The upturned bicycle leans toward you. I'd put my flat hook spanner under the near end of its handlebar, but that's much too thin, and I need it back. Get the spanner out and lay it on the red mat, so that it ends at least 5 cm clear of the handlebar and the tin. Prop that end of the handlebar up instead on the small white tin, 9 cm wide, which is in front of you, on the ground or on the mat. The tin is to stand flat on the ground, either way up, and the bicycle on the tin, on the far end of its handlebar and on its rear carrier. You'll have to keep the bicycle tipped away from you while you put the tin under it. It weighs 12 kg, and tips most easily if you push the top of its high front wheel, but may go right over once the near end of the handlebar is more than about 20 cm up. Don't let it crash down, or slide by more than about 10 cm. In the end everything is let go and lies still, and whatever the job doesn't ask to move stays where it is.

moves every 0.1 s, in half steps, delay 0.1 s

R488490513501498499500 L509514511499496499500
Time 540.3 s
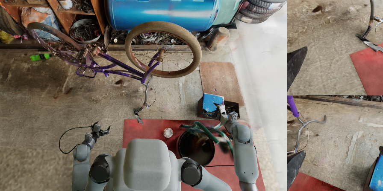C567 R615769346468559574593502538102e631731200 L423808323527560575595498468101e419759175

R474482525506496497500 L516530524497494500500
R445462550510490495493 L535550539496490499491e481534532
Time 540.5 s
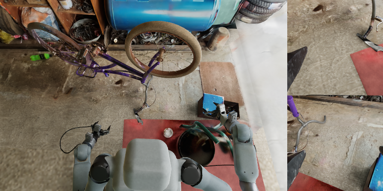C567 R614768348468558575592501538102e632730201 L423810324525561575595498469101e418761176

R426452567513486493493e533464561 L544562547496488499491e480546542
R410438578515482490488e538458577 L558568546494488497488
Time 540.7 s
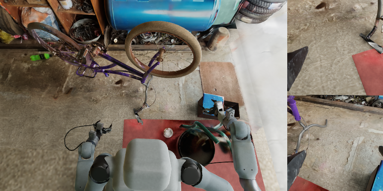C567 R608764354467556576591498541099e634729206 L425816328521562575597498474097e417765180

R407440575514482488491 L555568546494486497493
R402432572517484488488 L561566546493484496490e516566553
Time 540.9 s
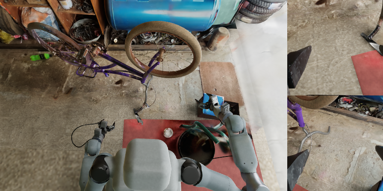C567 R599758362464553577588492546092e638725214 L430823332517564575598498479090e418771184

R399424570518484487492 L561568543493484496493e514560558
R396420561518484484488 L568568539491486497491
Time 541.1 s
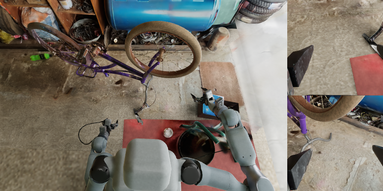C567 R590752369463551578585486550085e641722223 L435829337512566574599497486085e420778190

R397416557518486481491 L566570535491482497494
R394414551518488478486 L569568535494482497491
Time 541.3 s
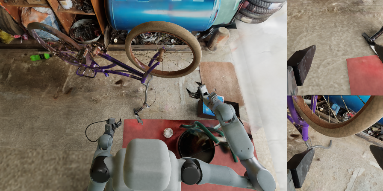C567 R580744376462548579581477553078e642719233 L440836340508568573600497493080e424783195

R394410548519488477490 L570570530491482497494
R395406544522488474485 L572570529491482497492e548544557
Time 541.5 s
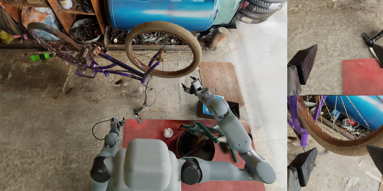C567 R569736382463547580577467555071e643715243 L446843343502570572600496500075e430789200

R399404543523492472490 L573566528491482497494
R406396538526496467484 L577568520490480496492
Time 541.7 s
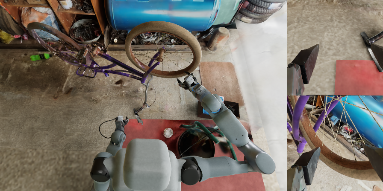C567 R559727387465544583572456554062e641710254 L453850346497572570600496508071e436793205

R409390535529498464488 L574568520491480497495e570530554
R429388532531502461483 L577568517490480499494e548526559
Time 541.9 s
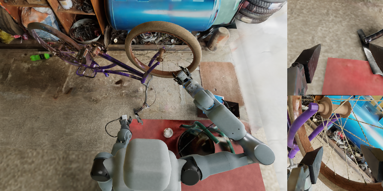C567 R550716391469540586565443550053e638701263 L460857348493574567599495516067e445797210

R450390530531508461488e433346527 L577568515489480500500
R471388525531512461484e427352505 L584564513491480497494
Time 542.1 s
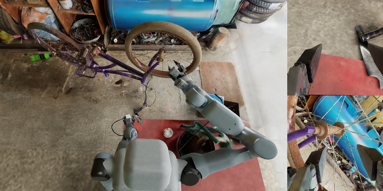C567 R543705394475534591557429542044e632686269 L466863349487576563597496524064e449799216

R484386520533514462489 L578564510490480499495e500524591
R493384516534516466486 L579564506489480500494e496520603
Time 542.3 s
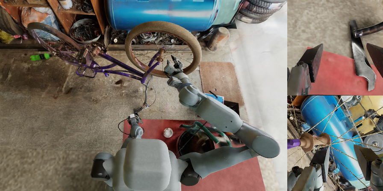C567 R540694397483526595548418531035e625672269 L474870350483578560594496533061e451802224

R496386510534514466491 L575558510492482503500
R503392506532514469488e424408464 L560546507493488502500
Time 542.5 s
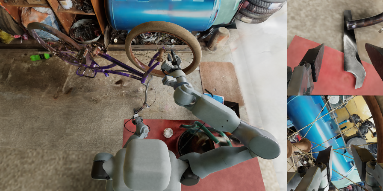C567 R539682398491516598539410518027e617662268 L482876350478581555591497541057e451804234

R509398503529516475492e427420461 L545534504494492500500e499502574
R510424498521512481493 L519516504e483502553
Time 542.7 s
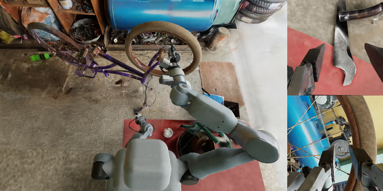C567 R539672399497506600530405507020e610653265 L488880350476582552589497545056e452804242

R507450498514506488500 L503502506
R506478500507504496500e477478484
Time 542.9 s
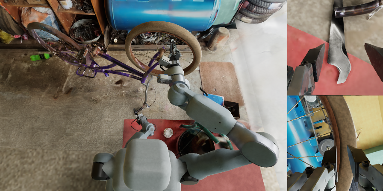C567 R539665398500499600524403499016e605648263 L489881350475582551589498546056e451804247

R503492500e480482486 Le492500512
R503494500 Le492500512
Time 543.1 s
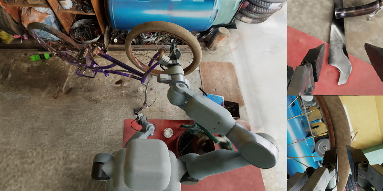C567 R540664399501498600523403497015e604647262 L489881350475582551589498546056e450804247

R503496500
hold
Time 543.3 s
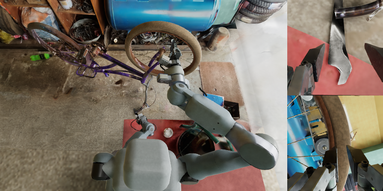C567 R540663399501497600523403497015e603646261 L489881351475582551589498546056e449804248

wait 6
R503502511 L494520503
R508504521 L489540509
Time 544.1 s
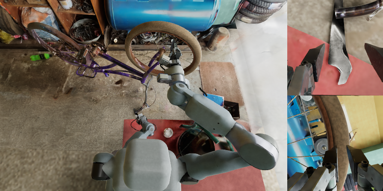C567 R540663399501497600523403497015e603646261 L489882351475582551589498546056e449804248

R512508528e470480494 L482566510e480498536
R514508529e460472490 L478578515e479496546
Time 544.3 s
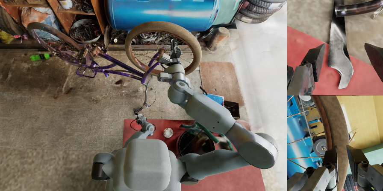C567 R540663401501497600523403497015e602645262 L488887352476582551589498546056e449804250

R518500528 L481560512
R518500531 L493540504
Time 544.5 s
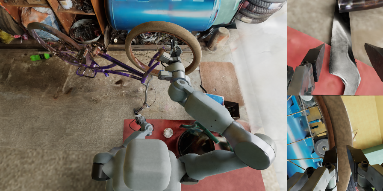C567 R542664404501497600523403497015e598643261 L486894353475582551589498546056e447804254

R511506527e467482500 L503518500500502500462
R509508522e459476494 L507504498500502500462e482496527
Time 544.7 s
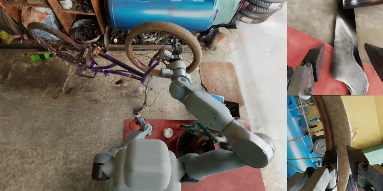C567 R543664407501497600523403497015e596642262 L485897354475582551589499546051e446804256

R510500510 L506502497500500500473e481496526
R509498503 L501502496499502501480
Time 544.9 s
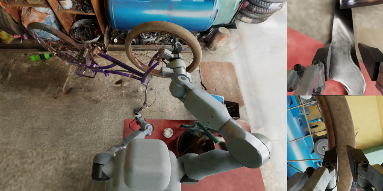C567 R543665408501497600523403497015e592640261 L485897354475582552589498546039e445803258

L501502496499502501480
L501502496499500501480
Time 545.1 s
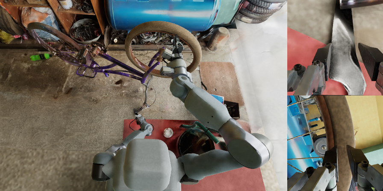C567 R544664409502497600523403497015e592640261 L485897354475582552589498546039e444803259

L501504496
L501504496
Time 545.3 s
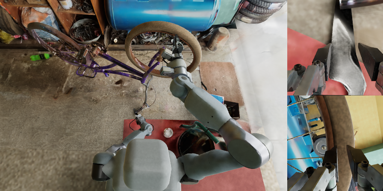C567 R544664409502497600523403497015e592640261 L485897354475582552589499546038e445803259

L501504496499502499482
L503504497499502499482
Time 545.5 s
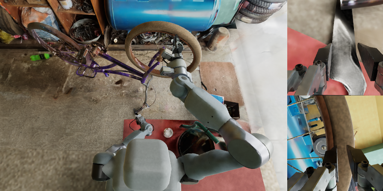C567 R544664409502497600523403497015e592640261 L485897354474582552589499546037e445803259

L503504497499502499482
L503504497
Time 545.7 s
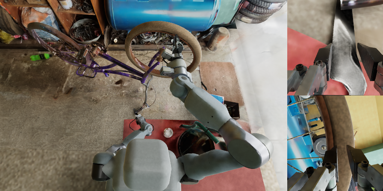C567 R544664409502497600523403497015e592640261 L485897354474582552589499546036e444803259

L503504497
L503504497
L503504497
L503506497499500499514
L503506500499500499511
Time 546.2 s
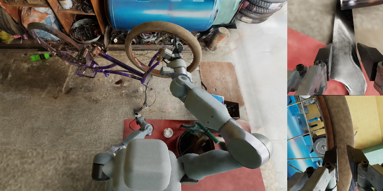C567 R544664409502497600523403497015e592640261 L485897354475582552589499546036e444803259

L503506500500500500509
L501504501e484494526
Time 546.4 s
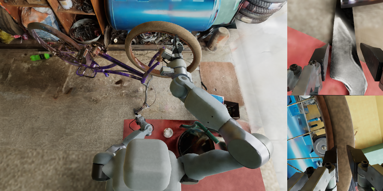C567 R544664409502497600523403497015e592640261 L485897354475582551589499546045e444803259

L500504503e478492532
hold
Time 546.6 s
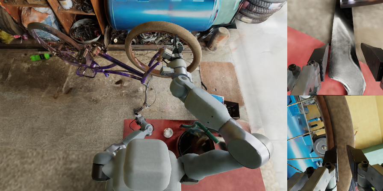C567 R544664409502497600523403497015e592640261 L486897354474582552589498546046e443803261

L499502501500502500472
L499502501499502499472
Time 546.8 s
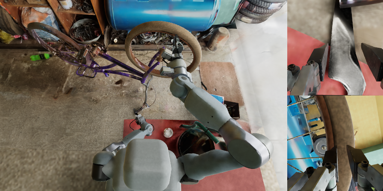C567 R544664409502497600523403497015e592640261 L486897354474582552589499546044e442802262

L500500500499502499478e488496516
L499500499500500500480e489496517
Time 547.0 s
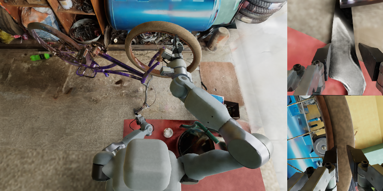C567 R544664409502497600523403497015e592640261 L485897354475582551589499546040e442802263

L500500500500500500480
L500500500500500500480
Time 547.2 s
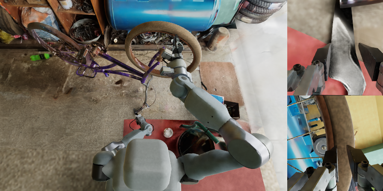C567 R544664409502497600523403497015e592640261 L485897354475582552589499545040e441802264

hold
hold
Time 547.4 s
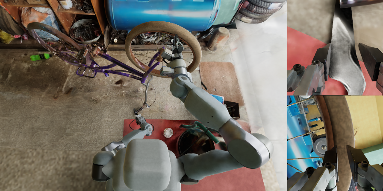C567 R544664409502497600523403497015e592640261 L485897354475582552589499546040e441802264

R503500511
R505500521
R508498529e472490509
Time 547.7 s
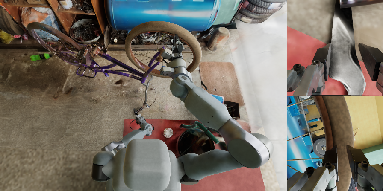C567 R544664409501497600523403497015e592640262 L485897354475582552589499546040e441802264

R504496531e466488510 Le489494517
R507490531 Le486494520
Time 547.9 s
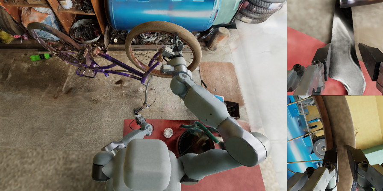C567 R543664412500497600523403497015e589639263 L485897354475582551589499546040e440801265

R521492536
R528490540
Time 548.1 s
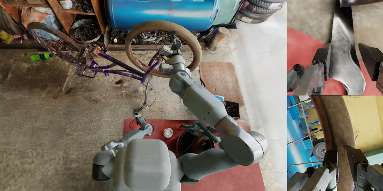C567 R541663414499497600523403497015e587638263 L485897354475582551589499545040e439801266

R525490540
R523490543
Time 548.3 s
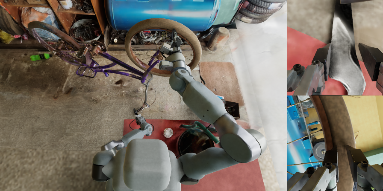C567 R541662417499497600523403497015e586638265 L485897354475582552589499545040e439801266

R523488546 Le489492520
R523484557 L505486491500502500490e479492516
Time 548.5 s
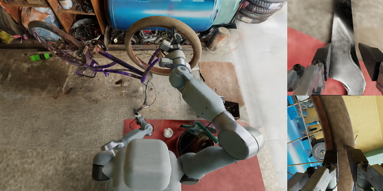C567 R541660420499497600523403497015e585639268 L485897354475582551589498546040e439801267

R522482567 L511470483500506500490
R521480572 L527464468501524499490
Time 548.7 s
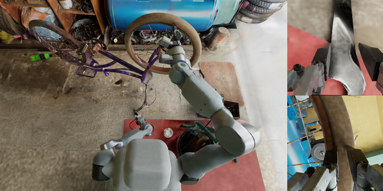C567 R541659425499497600523403498014e583639271 L485896352475582551589500545040e436800268

R519480573 L540470455501540499490
R519482570 L539484446501548499490
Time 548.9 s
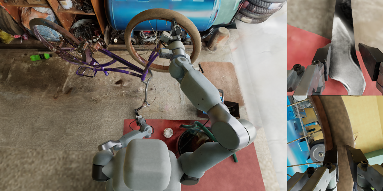C567 R541657431499497600523403498014e580640275 L488893349480582554594500535040e432800267

R520482569e497528555 L541490451503550497490
R523488554e507526545 L535494451501548499490
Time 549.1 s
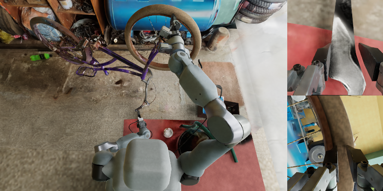C567 R540655437499497600522403498014e578642280 L491892344490582557598499518040e425798265

R524492539 L535494451501548499490
R525496523 L538492451503548497490
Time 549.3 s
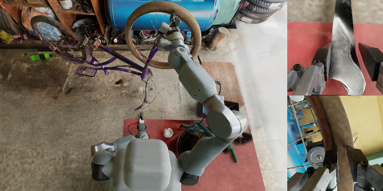C567 R540654441499497600523403498014e579644284 L494892340500582558600499501040e419796265

R522498512 L534494452501548499490e452478496
R520500508 L535494454501548499490e456478500
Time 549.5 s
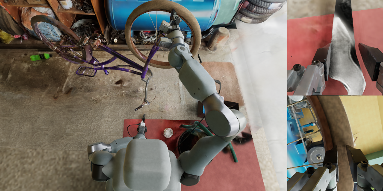C567 R541653443500497600523403498014e578644285 L498892335510581557599499483040e414794265

R520500508e514510508 L534494452500548497490
R520500508e516510509 L534498449501548499490
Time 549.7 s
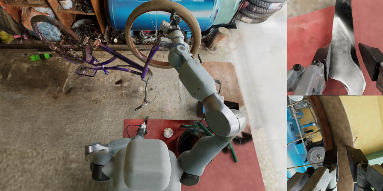C567 R540653443499497600523403498014e579645285 L501892330521581554594499466040e410792265

R523500508 L534498455503546500490
R523500508 L530514459500534500490
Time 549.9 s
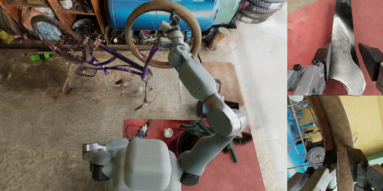C567 R540653443499497600523403498014e580645285 L505892326530581550587499450040e406789267

R523500508 L520524470501520499490e501500501
R523500508 L510524487501510499490e507506493
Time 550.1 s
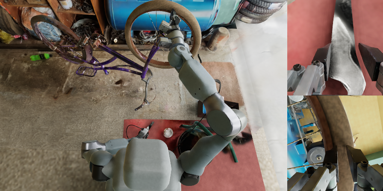C567 R540653443499497600523403498014e580645285 L507894322535581547581499441040e405789268

R523500508 L505520491
R523500508 L503506503500498500522
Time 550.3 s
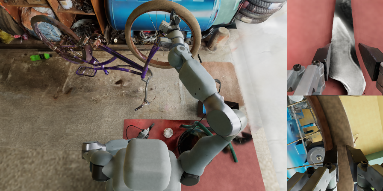C567 R540653443499497600523403498014e580645285 L508897320536581546579499439040e406789267

R523500508 L504498504500498497522
R523500508 L504496501500500497518
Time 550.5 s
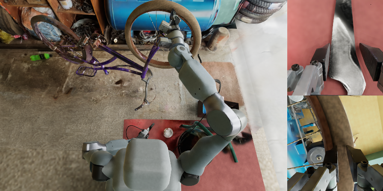C567 R540653443499497600523403498014e580645285 L508897321536581546579499439048e406789267

R523500508 L501498501500500500505
R523500508
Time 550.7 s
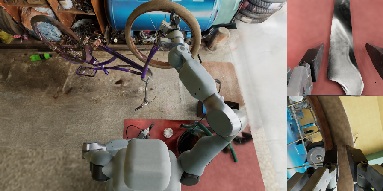C567 R540653443499497600523403498014e580645285 L508897320537581546579499439059e406790267

R523500508
R523500508
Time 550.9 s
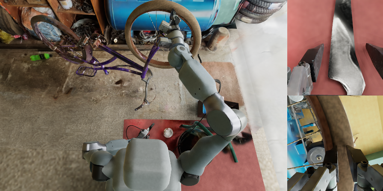C567 R540653443499497600523403498014e580645285 L508897321536581546579499439060e406790267

R523500508
R523500508
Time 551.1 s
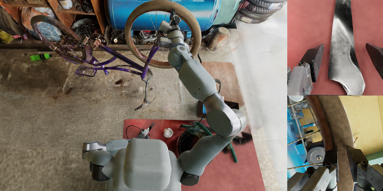C567 R540653443499497600523403498014e580645285 L508897321536581546579499439060e406789267

R523500508
R523500508
R523500508
R523500508
R523500508
R523500508
R523500508 L507482498
R524500506 L514464497
R524500506 L539438496500504497511
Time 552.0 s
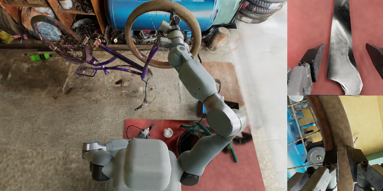C567 R540653443499497600523403498014e580645285 L509895320536581546579499439060e406789267

R523500508 L556422495501506496511
R523500508 L588426495504514496518
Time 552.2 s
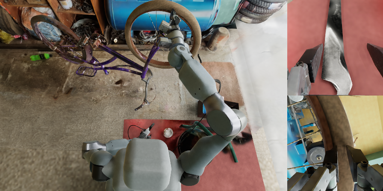C567 R540653443499497600523403498014e580645285 L513889319537581545578499438065e407789268

R523500508 L613442488503520494512e547522514
R523500508 L626468486505526494518e563524521
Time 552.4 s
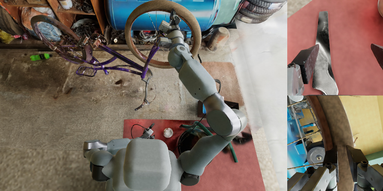C567 R540653443499497600523403498014e580645285 L522882319541580544574499433075e410790270

R524500506 L624488485505530494512
R524500506 L610504485504528496516
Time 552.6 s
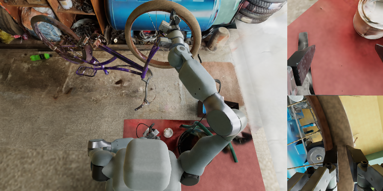C567 R540653443499497600523403498014e580645285 L536879317547578541567498426085e416793272

R523500508 L600506490506526497511
R523500508 L571506492504518498510
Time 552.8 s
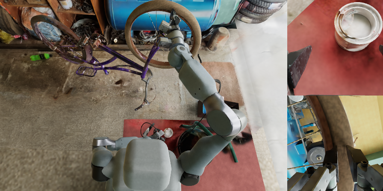C567 R540653443499497600523403498014e580645285 L548879316553576537560498420094e423794276

R523500508 L545504496503512500505
R523500508 L517506499501506501500
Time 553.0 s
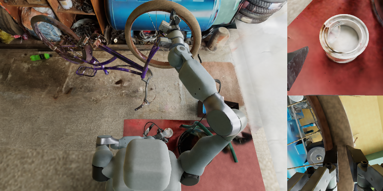C567 R540653443499497600523403498014e580645285 L555879315555575535555498417100e428795278

R524500506 L506504500
R524500506 L497504500
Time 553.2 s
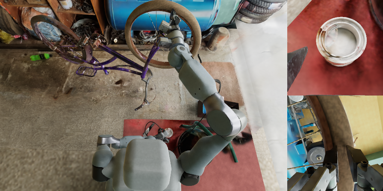C567 R540653443499497600523403498014e580645285 L556879315556575535554499416101e429795279

R523500508
R523500508
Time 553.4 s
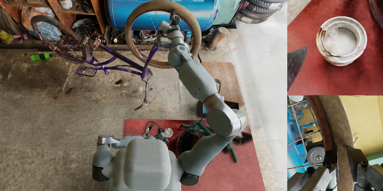C567 R540653443499497600523403498014e580645285 L556879315556575535554499416101e429795279

R524500506
R524500506
R523500508
R523500508
R524500506
R524500506
R523500508
R523500508
R523500508 L502514504
R523500508 L505528510
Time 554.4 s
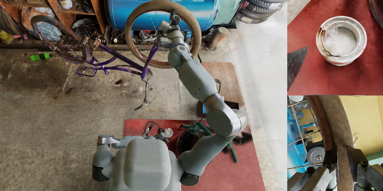C567 R540653443499497600523403498014e580645285 L556880315556576534554499416101e429795279

R524500506 L516544515
R523500508 L527554518
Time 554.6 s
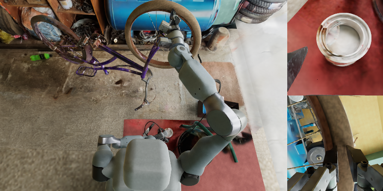C567 R540653443499497600523403498014e580645285 L557883316556576534554499416101e431795280

R523500508 L525550518
R524500506 L519542515
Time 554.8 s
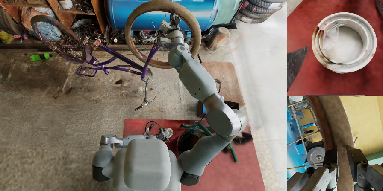C567 R540653443499497600523403498014e580645285 L560888318556575534553499415101e435796280

R524500506 L513528512
R523500508 L513518507
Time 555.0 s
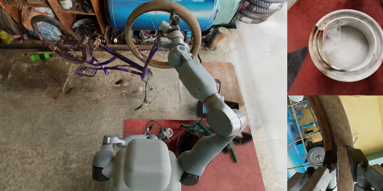C567 R540653443499497600523403498014e580645285 L561892319556576534554499416101e439796280

R523500508 L507506504500500500468
R524500506 L506500500499500499468
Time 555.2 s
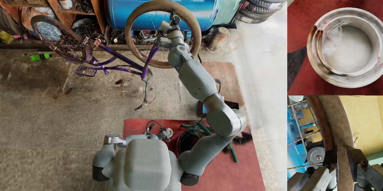C567 R540653443499497600523403498014e580645285 L562894320555576535554499416097e440796280

R523500508 L504498498499500499476
R523500508 L503498500500500500482
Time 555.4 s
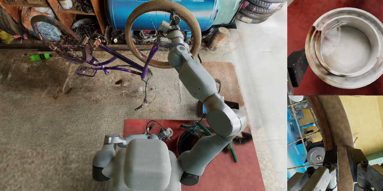C567 R540653443499497600523403498014e580645285 L562894320556576534553499415087e440796280

R524500506 L503498500500500500482
R524500506 L503498500500500500482
R523500508
R523500508
R524500506
R524500506
R523500508
R523500508
R523500508
R524500506
R524500506
R523500508 L487486505
R523500508 L473474511
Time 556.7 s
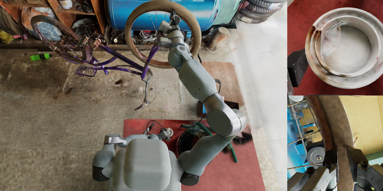C567 R540653443499497600523403498014e580645285 L562893320556576534553499415087e440796281

R524500506 L437472529
R523500508 L412474541
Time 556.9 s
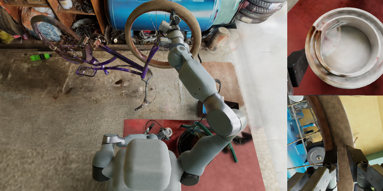C567 R540653443499497600523403498014e580645285 L559891321556576534553499415087e436795282

R523500508 L391488549
R524500506 L388496549
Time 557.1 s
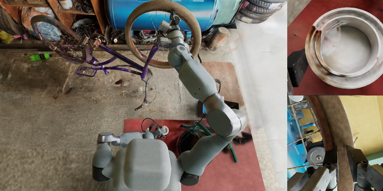C567 R540653443499497600523403498014e580645285 L548889325555576534553499415087e427792283

R524500506 L383500552e413470490
R523500508 L381500553e417470483
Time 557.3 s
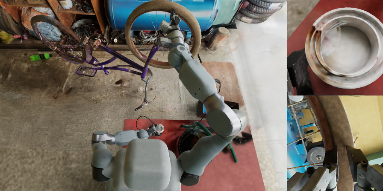C567 R540653443499497600523403498014e580645285 L537889330556576534553499415087e418789283

R523500508 L383500552
R524500506 L383504549
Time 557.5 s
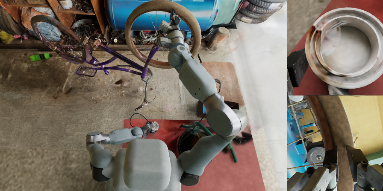C567 R540653443499497600523403498014e580645285 L525889335556576534553499415087e410785282

R524500506 L380502555
R523500508 L377502557
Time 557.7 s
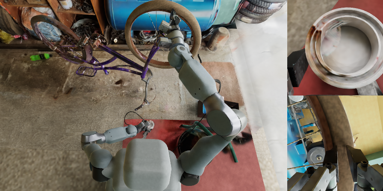C567 R540653443499497600523403498014e580645285 L514890339556576533553498415087e403781282

R523500508 L376504556e448470479
R524500506 L376506556e457474476
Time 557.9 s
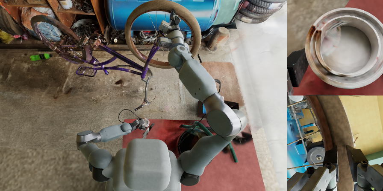C567 R540653443499497600523403498014e580645285 L502890344556576533553498415087e398777281

R524500506 L386508560
R523500508 L392510566
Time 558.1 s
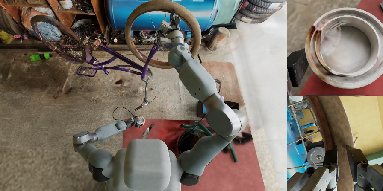C567 R540653443499497600523403498014e580645285 L491890349556576533553498415087e394775279

R523500508 L429506579
R524500506 L456506588
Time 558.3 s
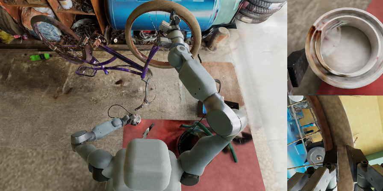C567 R540653443499497600523403498014e580645285 L482891356556576533553498415087e393773280

R523500508 L495502584
R523500508 L509502580e545522528
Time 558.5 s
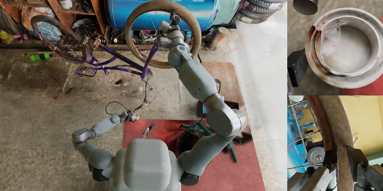C567 R540653443499497600523403498014e580645285 L479892364556576534553499415087e395774283

R524500506 L509508558e540522519
R523500508 L500516538
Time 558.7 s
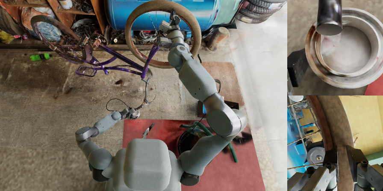C567 R540653443499497600523403498014e580645285 L482892371556576534553499415087e400776286

R523500508 L493514516500498500515
R524500506 L495504506500500500515
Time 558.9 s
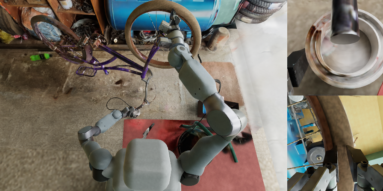C567 R540653443499497600523403498014e580645285 L482894373556576534553499415088e402777287

R524500506 L496500502500500500513
R523500508 L496500502500500500505
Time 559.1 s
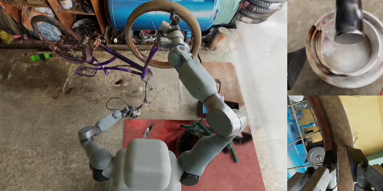C567 R540653443499497600523403498014e580645285 L482894374556576534553499416099e403777288

R523500508 L496500502
R524500506 L496500502
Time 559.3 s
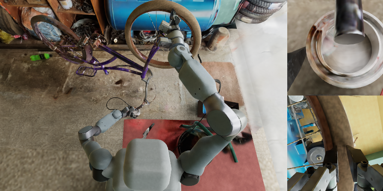C567 R540653443499497600523403498014e580645285 L481894374556576534553499416101e403777287

R524500506
R523500508
R523500508
R524500506
R524500506
R523500508
R523500508
R524500506
R524500506
R525502499 L487486493
R525506491 L476474485
R523508481 L465460476
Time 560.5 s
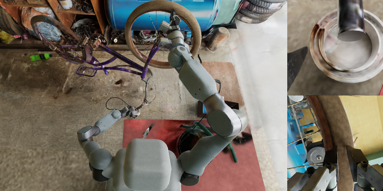C567 R540654442499497600523403497014e580645285 L479892373556576534553499415101e400776287

R523510475 L467454468
R522510477 L465450467
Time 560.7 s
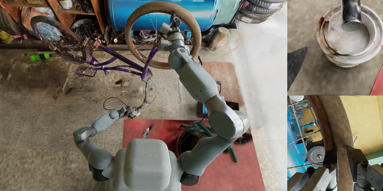C567 R541654439499497600523403497014e582645283 L475888371555576534554499416101e395773284

R522508480 L467448468
R524508487 L477458472
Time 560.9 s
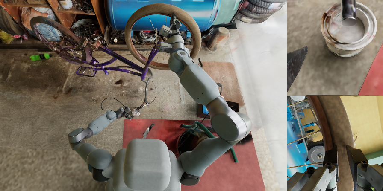C567 R540655436499497600523403497014e583644281 L470883368555576534554499416101e390769281

R524506492 L484468479
R525504496 L497484486
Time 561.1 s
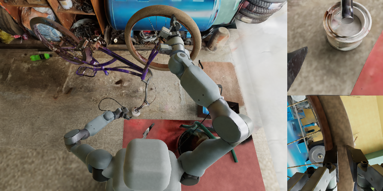C567 R540656435499497600523403497014e584644280 L467879366555576534553499416101e386766279

R525504496 L501494493
R527506495 L505500494
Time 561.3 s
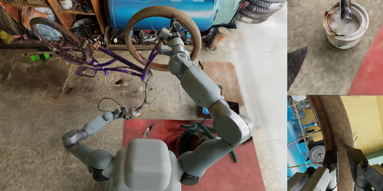C567 R540656434499497600523403497014e584643279 L466878365556576534553499415101e384764278

R522506494 L504500496e501508493
R515506492
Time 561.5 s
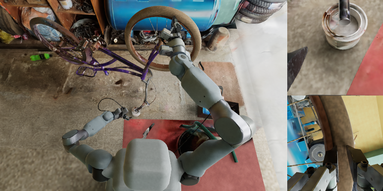C567 R542656433500497600523403497014e585643278 L466878365556576534553499415101e384764278

R508504491e493490487 L506500497
R502504489e490488485 L506502497
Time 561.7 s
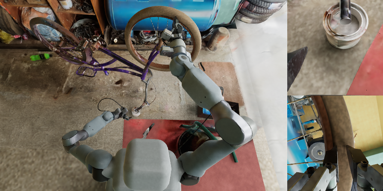C567 R544657432501497600523403497014e586643278 L466878365556576535554499416101e384765277

R498502484 L504502496
R494506475
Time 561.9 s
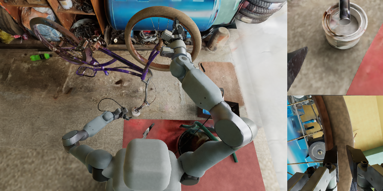C567 R544657431501497600523403497014e585642276 L467878365556576534554499416101e384765277

R490508464
R484510447
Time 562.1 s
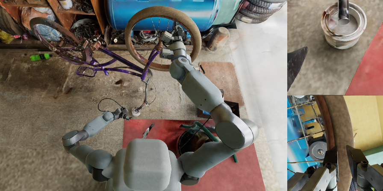C567 R544658428502497600523403497014e585641274 L467878365556576534554499416101e384765277

R478510436
R478510438e496482452
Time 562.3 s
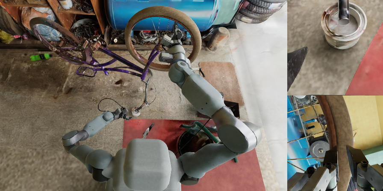C567 R542658422502497600523403497014e586640271 L467878365556576534554499416101e384765277

R480510443e489480454
R489506459
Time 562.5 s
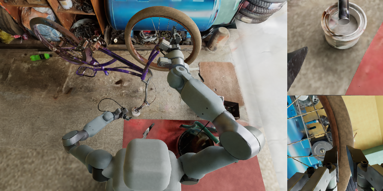C567 R540659416502497600524403497014e586639266 L467878365556576534554499416101e384765277

R492506473
R497504489
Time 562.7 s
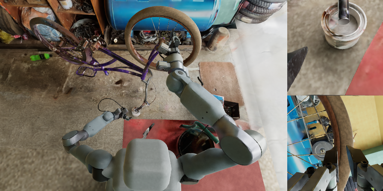C567 R539660413501497600523403497014e586638263 L467878365556576534554499416101e384765277

R498502496e488494492
Re490494493
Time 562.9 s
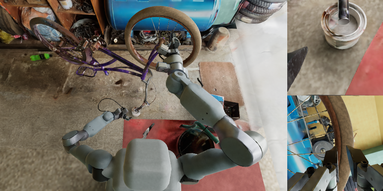C567 R539660412501497600523403497014e585637263 L467878365556576534554499416101e384765277

hold
hold
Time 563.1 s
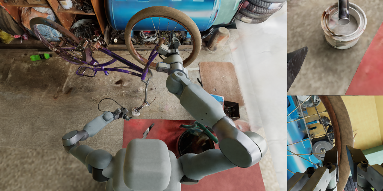C567 R539660412501497600523403497014e585637262 L467878365556576534554499416101e384765277

hold
hold
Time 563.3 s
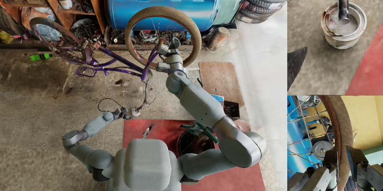C567 R539660412501497600523403497014e585637262 L467878365556576534554499416101e384765277

hold
hold
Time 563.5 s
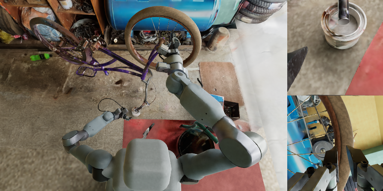C567 R539660412501497600523403497014e585637262 L467878365556576534554499416101e384765277

hold
hold
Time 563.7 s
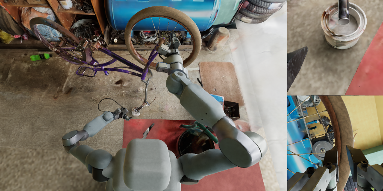C567 R539660412502497600523403497014e585637262 L467878365556576534554499416101e384765277

hold
hold
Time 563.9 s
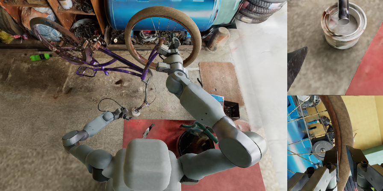C567 R539660412502497600523403497014e584637262 L467878365556576534554499416101e384765277

hold
hold
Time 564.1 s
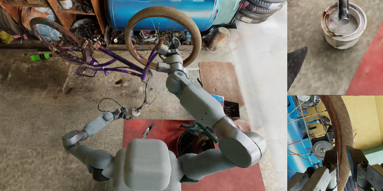C567 R539660412502497600523403497014e584637262 L467878365556576534554499416101e384765277

hold
hold
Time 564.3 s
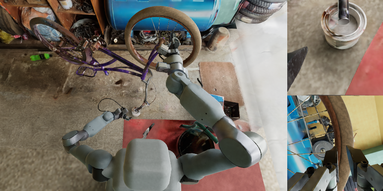C567 R539660412502497600523403497014e584637262 L467878365556576534554499416101e384765277

done
